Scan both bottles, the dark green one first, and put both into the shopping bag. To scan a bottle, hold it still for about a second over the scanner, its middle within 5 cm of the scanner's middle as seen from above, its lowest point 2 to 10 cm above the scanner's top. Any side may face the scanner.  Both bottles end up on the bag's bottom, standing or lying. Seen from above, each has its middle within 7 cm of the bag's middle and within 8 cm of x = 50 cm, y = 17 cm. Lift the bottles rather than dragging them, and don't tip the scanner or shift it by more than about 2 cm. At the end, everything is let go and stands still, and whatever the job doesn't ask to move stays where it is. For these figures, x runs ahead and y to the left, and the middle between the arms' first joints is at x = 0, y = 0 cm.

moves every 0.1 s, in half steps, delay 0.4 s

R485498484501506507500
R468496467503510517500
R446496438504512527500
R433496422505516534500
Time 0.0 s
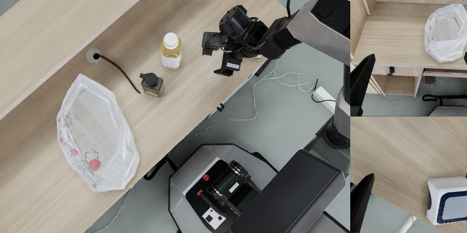C581 R529717332462590520514484598106 L466674181432528567569495572106

R425498408504516538500
R424502404502516542500
R424504404501512541500
R430510404499510537500
R443510421500508528500
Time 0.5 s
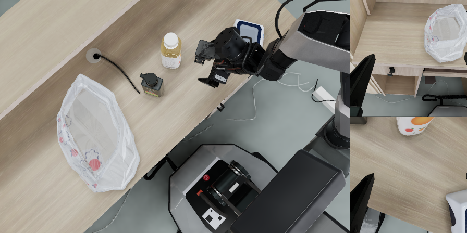C581 R517715323447579531533486593106 L466674181432528567569495572106

R457512436498504521500
R478508463500502511500
R490504481
R497500494
R499498496
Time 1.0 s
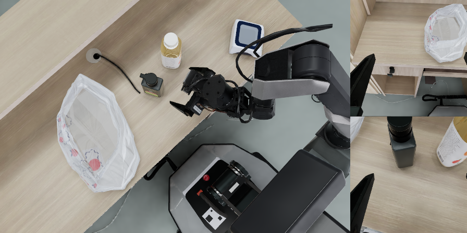C581 R500714305429557541549499587106 L466674181432528567569495572106

R499498496
R499498496
hold
hold
hold
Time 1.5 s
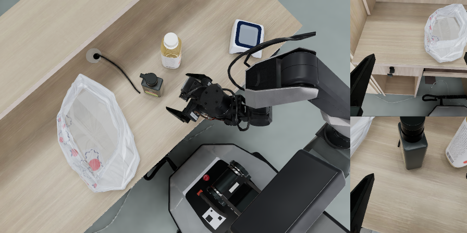C581 R499715302427555541550500587106 L466674181432528567569495572106

hold
R484510507
R470520512500502500500
R450538523500506500500
R439550531500508497500
R439554537500506497500
R443552536
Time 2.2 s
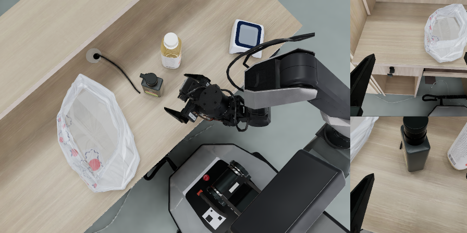C581 R496715302427554541550501587106 L466674181432528567569495572106

R454546533
R463540528499502499500
R481524518499502499460
R496512510500502497460
R501506504501500499460
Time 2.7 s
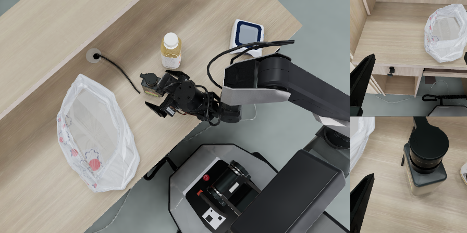C581 R482725308428554544552501585106 L466674181432528567569495572106

R501502504500500500460
R501504504499500499460
R500502503500500500460
R501502504500500500460
R500502503500502500460
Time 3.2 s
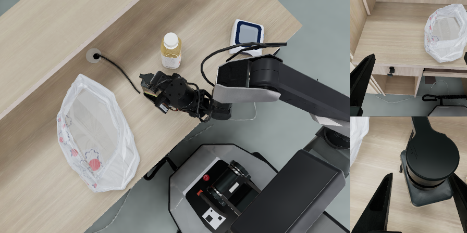C581 R479729311429555544553500585054 L466674181432528567569495572106

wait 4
R504480501
R504458501
R513420504
R515382507501504504490
R538366513501506510490
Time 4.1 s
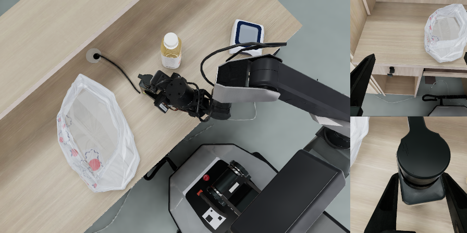C581 R478729311429555544553500585046 L466674181432528567569495572106

R559368515501506513490
R592406514501504507490
R609432520501504507490
R618452530500506506490
R620458537501506504490
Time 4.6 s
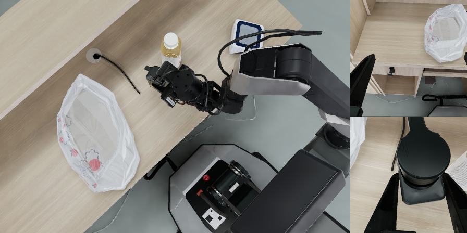C581 R487714313433558546556499583046 L466674181432528567569495572106

R617462549503506506490
R614462557503508506490
R611468568503510506490
R608470574504510507490
R603474584506510506490
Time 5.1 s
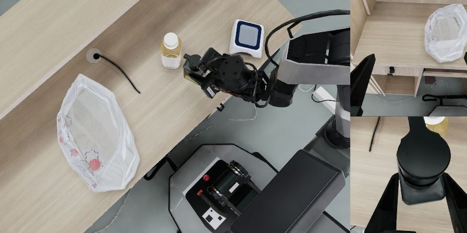C581 R514704318434558547558499582046 L466674181432528567569495572106

R600480589504510504490
R592482595504512504490
R586484598506512503490
R568486582507510502490
R551488570507508502490
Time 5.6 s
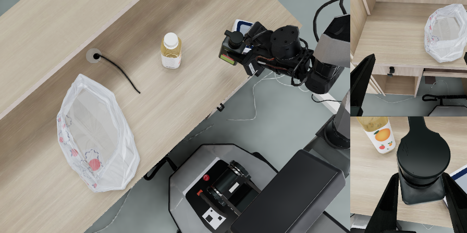C581 R540701333435558549561501579046 L466674181432528567569495572106

R525492537
R510494519
R499492504
R497492503
R494490503
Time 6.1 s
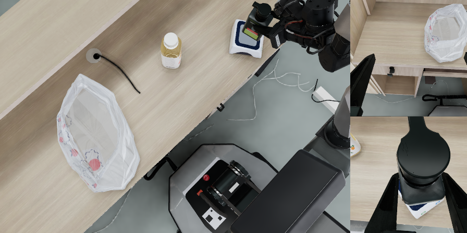C581 R556700351438557554566501575046 L466674181432528567569495572106

R494490503
R496490501
R496492501
R497494500
hold
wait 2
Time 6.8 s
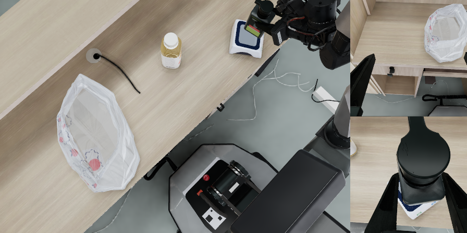C581 R557700352438556555566501575046 L466674181432528567569495572106

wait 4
R476502484500496500490
R453502465500492500490
R420504441499484501490
R402506428499480501490
R390506417497476500490
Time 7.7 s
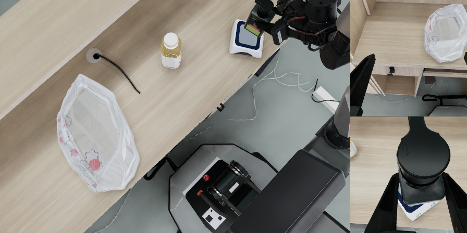C581 R556699352438555555566500575046 L466674181432528567569495572106

R385508416497476500490
R383508416499476501490
R383510413497476500490
R386512413496476499490
R386510413499478499490
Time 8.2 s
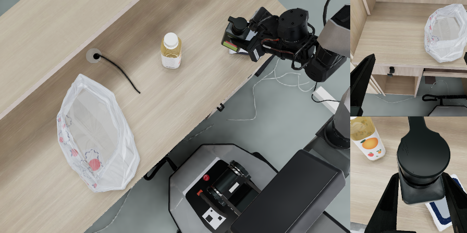C581 R534700337431555546555499583046 L466674181432528567569495572106

R385510416500478500490
R386514413497478500490
R388514416499478499490
R388514413499478499490
R388514416499478499490
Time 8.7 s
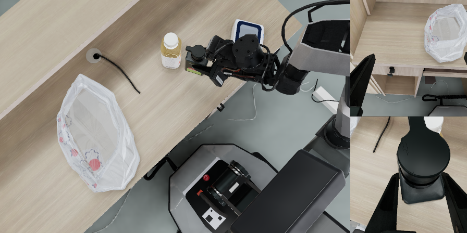C581 R509700320424555534541500591046 L466674181432528567569495572106

R388514416500478497490
R388514416501480499490
R388514413500480500490
R388516413499480499490
R390518415500480497490
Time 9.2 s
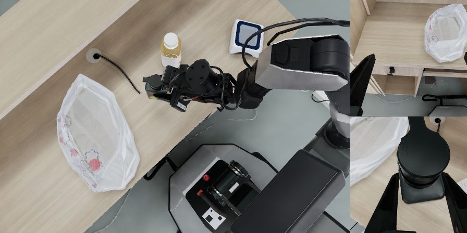C581 R483702301419555520524500597046 L466674181432528567569495572106

R394516416499480499490
R397518416499480499490
R408534425500482500490
R418548432500484500490
R443586450500488497490
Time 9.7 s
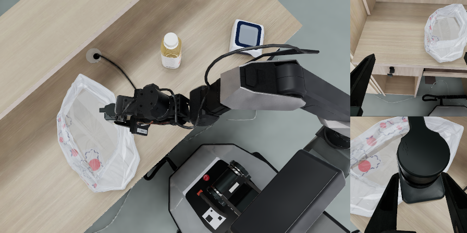C581 R456703282417555507508500600046 L466674181432528567569495572106

R461610463500492497490
R486612480500496494490
R500602489500498494490
R501568496
R499542501
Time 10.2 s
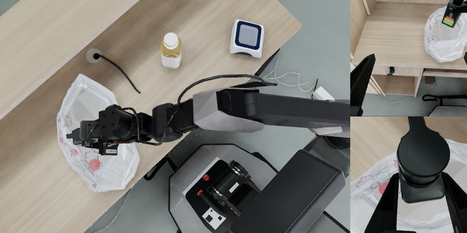C581 R436710268415553496495500600046 L466674181432528567569495572106

R499518504
R499506504
hold
hold
R499500501500500500519
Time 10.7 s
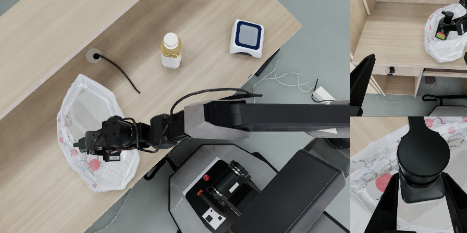C581 R436728265417556494493501600046 L466674181432528567569495572106

R499502501500500500519
R500502500501500499516
R506510500
R504510499
R504510499
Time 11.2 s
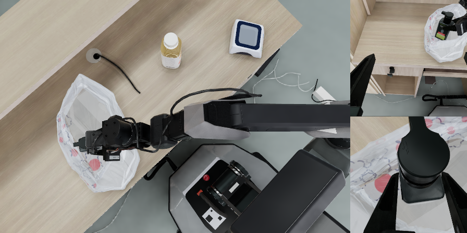C581 R435727265416555494493501600054 L466674181432528567569495572106

R503506500
R510496502499500499540
R518488502500500500540
R537470503500500500529
R549446505499500501510
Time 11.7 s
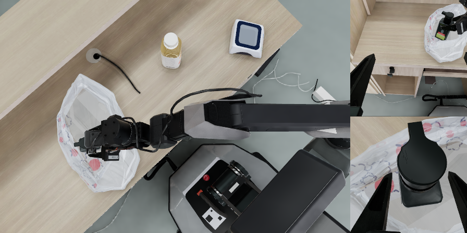C581 R435727265416554494493500600063 L466674181432528567569495572106

R571426510
R583416517
R597426534500502500500
R607438550501504499500
R609458567500506497500
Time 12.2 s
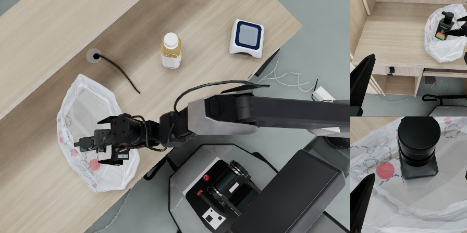C581 R444724266418557494493500600105 L466674181432528567569495572106

R608472580500506497500
R603480587500506497500
R603482587500508497500
R599484591501508501500
R596486594500508503500
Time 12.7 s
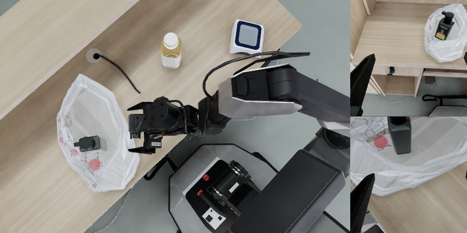C581 R468713276419558495495501600105 L466674181432528567569495572106

R593494602500510506500
R590496605501510507500
R584502610501510507500
R577506614501512510500
R564510619501514516500
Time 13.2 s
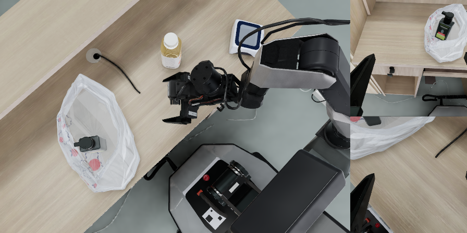C581 R491710296419558499499501600105 L466674181432528567569495572106

R557518617501512516500
R545526596500510511500
R533524577500510508500
R513516540500506506500
R505510514
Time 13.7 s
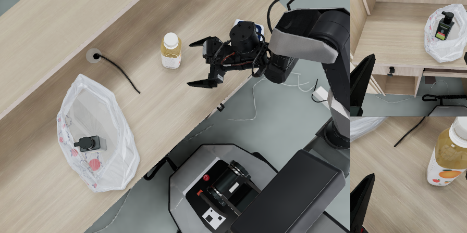C581 R508709322412548505506500600105 L466674181432528567569495572106

hold
hold
hold
R483508500
R466516502499502499500
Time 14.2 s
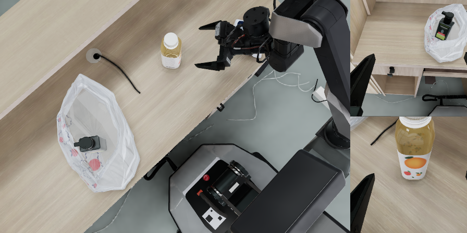C581 R514712335410543510511500599105 L466674181432528567569495572106

R442528503500506500500
R424536496500506500500
R424540493
R428538495
R442532500499500499500
R450528501
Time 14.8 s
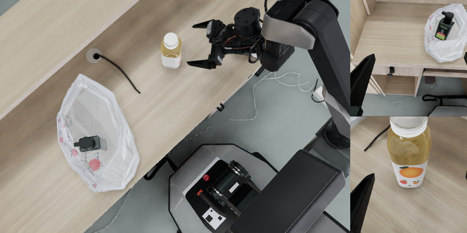C581 R507715337410542514515499599105 L466674181432528567569495572106

R472518497499500501460
R487508496499500501460
R496504496499500499460
R497502497500500500460
R497500497501500499460
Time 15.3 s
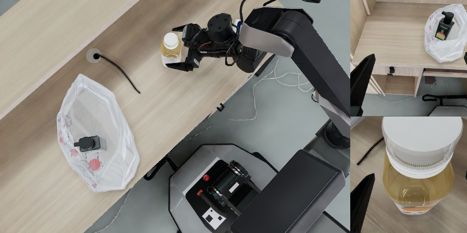C581 R492722338411542515516500599092 L466674181432528567569495572106

R499500499501500499460
R499500499500500500460
R499500499500500500460
hold
hold
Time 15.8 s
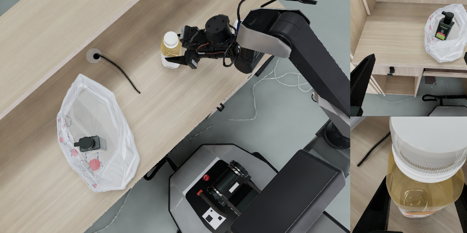C581 R492723337411542515516500599060 L466674181432528567569495572106

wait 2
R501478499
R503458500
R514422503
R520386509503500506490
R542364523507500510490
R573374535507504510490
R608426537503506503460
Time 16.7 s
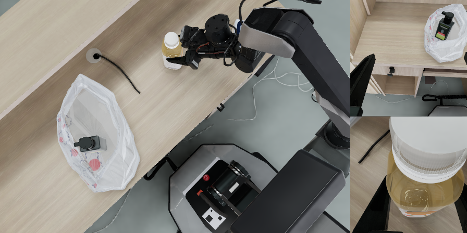C581 R494722336413547514517502599060 L466674181432528567569495572106

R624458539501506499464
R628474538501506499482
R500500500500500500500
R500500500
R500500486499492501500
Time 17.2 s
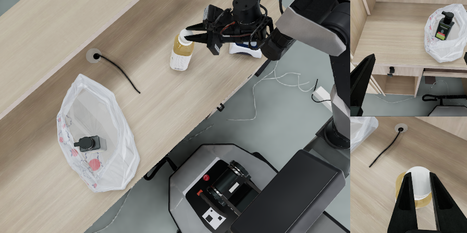C581 R508700340410542513515501599009 L466674181432528567569495572106

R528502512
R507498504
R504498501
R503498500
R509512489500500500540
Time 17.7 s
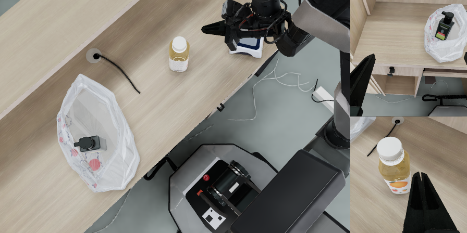C581 R517699342411543514516501599000 L466674181432528567569495572106

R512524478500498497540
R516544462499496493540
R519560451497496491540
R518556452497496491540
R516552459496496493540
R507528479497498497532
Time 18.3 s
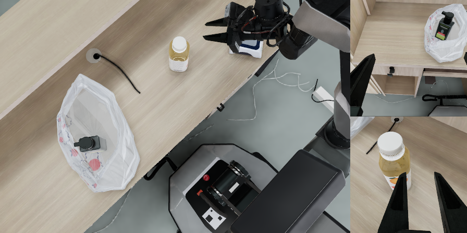C581 R518700340411543514515500599037 L466674181432528567569495572106

R504516490497500497518
R500506497500500500506
hold
R500504497
R501504496
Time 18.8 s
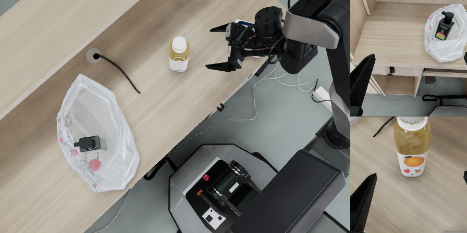C581 R521710332412547511513500599102 L466674181432528567569495572106

hold
hold
hold
hold
R482508501
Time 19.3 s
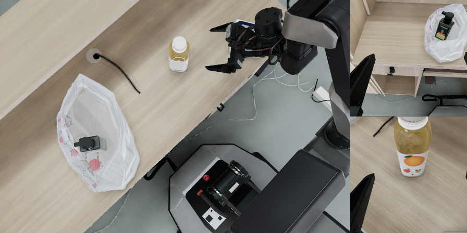C581 R521710332412547511513500599105 L466674181432528567569495572106

R465518501
R438530502
R424540502
R421542501
R426544502
R439536503
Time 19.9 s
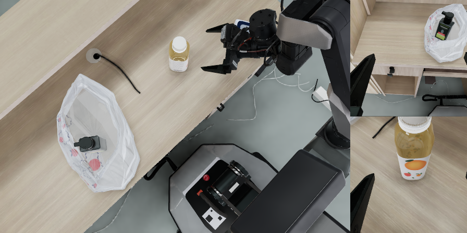C581 R517712332412547512513500599105 L466674181432528567569495572106

R450532503
R473518504499500499460
R490508501499500499460
R499500501499500499460
R499498501500500500460
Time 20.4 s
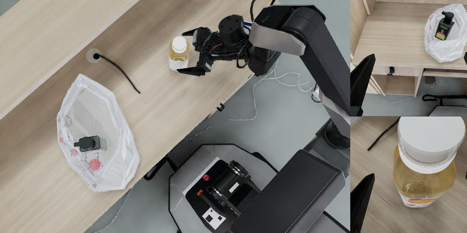C581 R500720333412546511513500599105 L466674181432528567569495572106

R500500500500500500460
R500500500500500500460
R499498501500500500460
R500498500500500500460
hold
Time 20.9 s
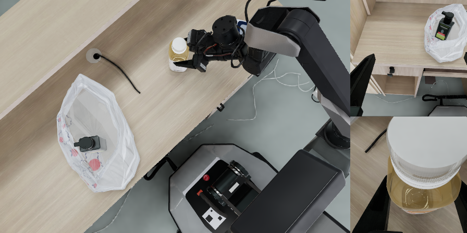C581 R498722334413547511513500599061 L466674181432528567569495572106

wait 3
R501478501
R504454501
R517410509
R525372517506502506490
R552356536510504513490
R580368551511506514490
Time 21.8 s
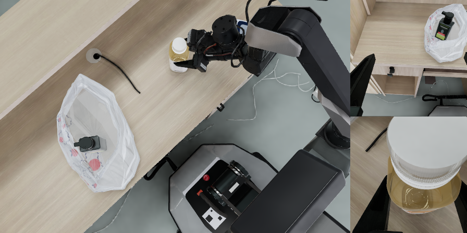C581 R499722333414550510513502599060 L466674181432528567569495572106

R611410557510508510490
R622438557508508506490
R626454559507510504490
R628456557507510504490
R625460557508508506490
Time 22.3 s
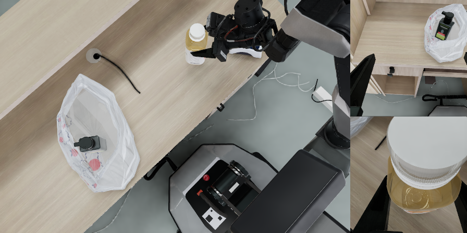C581 R513703336414551509513504599060 L466674181432528567569495572106

R622462557508508503490
R598470547507508502490
R574470539508508503490
R538476525508504503490
R514482514506502503490
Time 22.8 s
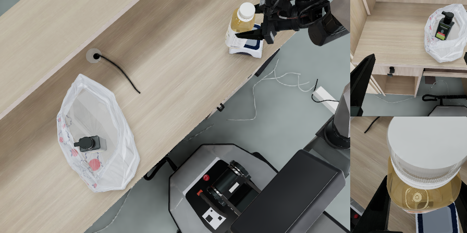C581 R543696346414549512516504599060 L466674181432528567569495572106

R500486508507498502490
R498486507507498502490
R498486507506498503490
R498486507506498503490
R498488507507500502490
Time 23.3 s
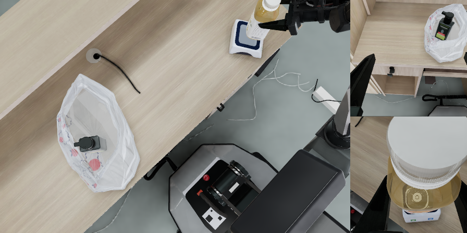C581 R555694351414549516521504598060 L466674181432528567569495572106

R499492504
hold
hold
hold
hold
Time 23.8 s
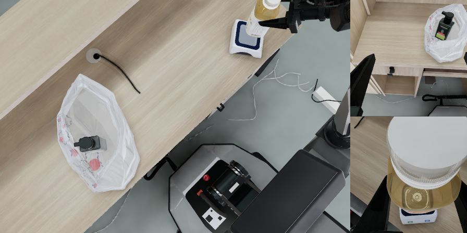C581 R555692352414548517520501598060 L466674181432528567569495572106

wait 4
R475502488500498500490
R451502475500496500490
R415502452499490501490
R396502442500488503490
R384502432501486501490
R380504430501486501490
R377502427501486501490
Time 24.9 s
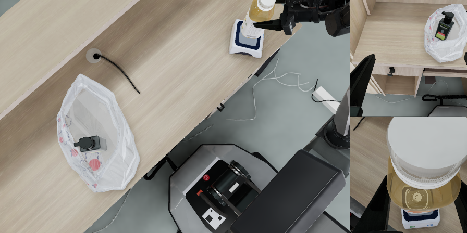C581 R550693350415549518521501598060 L466674181432528567569495572106

R377504430500486503490
R377504433500486503490
R375506434501488501490
R375506431501488501490
R375506429499488501490
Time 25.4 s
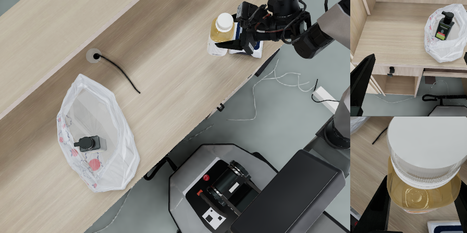C581 R523694335414549512514501599060 L466674181432528567569495572106

R375508431499488501490
R377508433501488501490
R377508433501490501490
R377508433499490501490
R375506431499490501490
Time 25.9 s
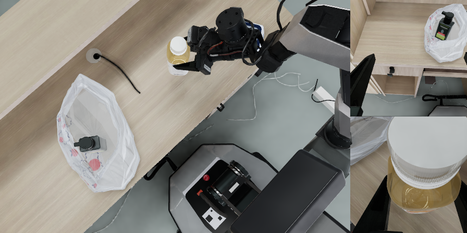C581 R495695321413549505507501600060 L466674181432528567569495572106

R375508434501490501490
R377508433501490501490
R378508431500490503490
R389510437500492503490
R398512443501494501490
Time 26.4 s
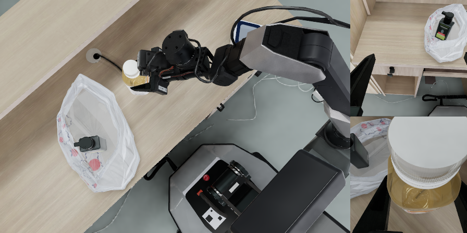C581 R466697306413549499499501600060 L466674181432528567569495572106

R412528452501494501490
R422540456500494503490
R445572467
R462598472
R480598483
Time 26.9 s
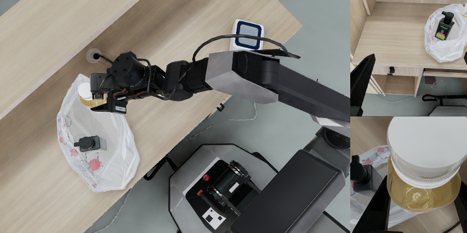C581 R440698293413549493493501600060 L466674181432528567569495572106

R493586490
R497554494
R496528501
R494504503
R496498501
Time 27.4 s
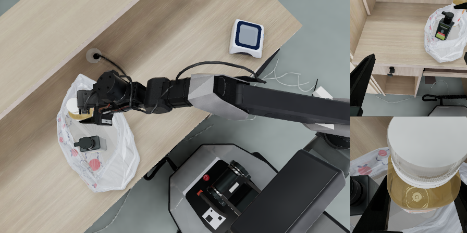C581 R431716287414550491490501600060 L466674181432528567569495572106

hold
R497498503
R497498503
hold
hold
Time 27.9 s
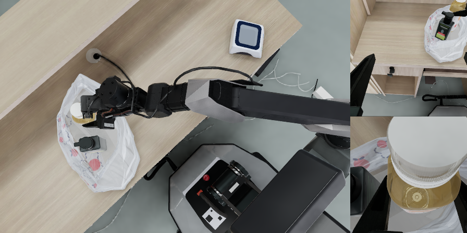C581 R431721286413549491490501599060 L466674181432528567569495572106

hold
hold
R500498500500500500519
R500498500500500500519
R500498500500500500516
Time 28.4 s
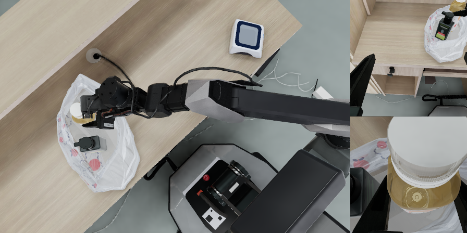C581 R430721286413549491490501599060 L466674181432528567569495572106

R506512497
R507520496
R506518497
R503512497
R507504499
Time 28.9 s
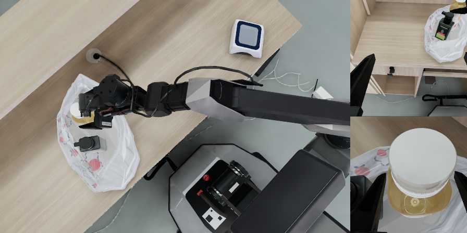C581 R429718287412546491490500600077 L466674181432528567569495572106

R514500500
R527486502
R531460506
R546442511
R558434514
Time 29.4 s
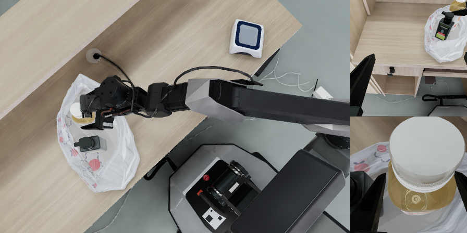C581 R431721286413548491490501599077 L466674181432528567569495572106

R568430515
R570426518
R559434515
R546444514
R525466509
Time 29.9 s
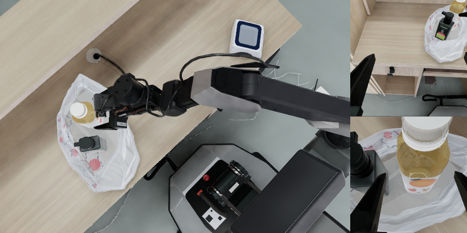C581 R443714287413549490489501599077 L466674181432528567569495572106

R510482507
R500490506
R501496504
R500496503
hold
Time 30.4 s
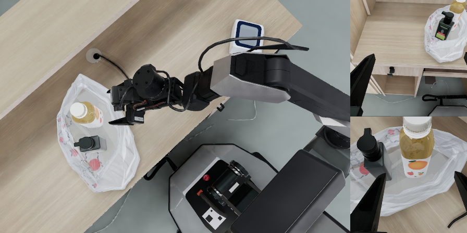C581 R453705288413548490490501599077 L466674181432528567569495572106

hold
hold
hold
hold
hold
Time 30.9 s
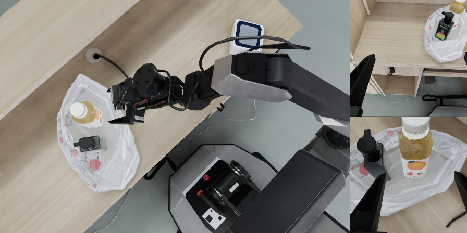C581 R453704289413548491490501599077 L466674181432528567569495572106

hold
hold
hold
hold
hold
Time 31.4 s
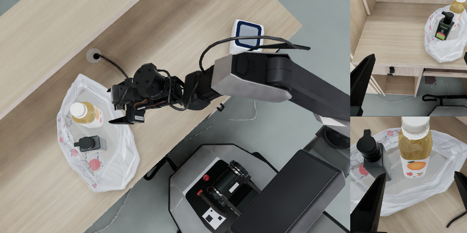C581 R453704289413548491490501599077 L466674181432528567569495572106

hold
hold
hold
hold
hold
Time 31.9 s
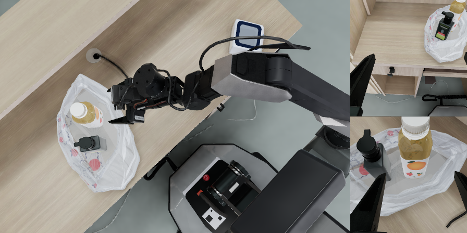C581 R453704289413548491490501599077 L466674181432528567569495572106

done
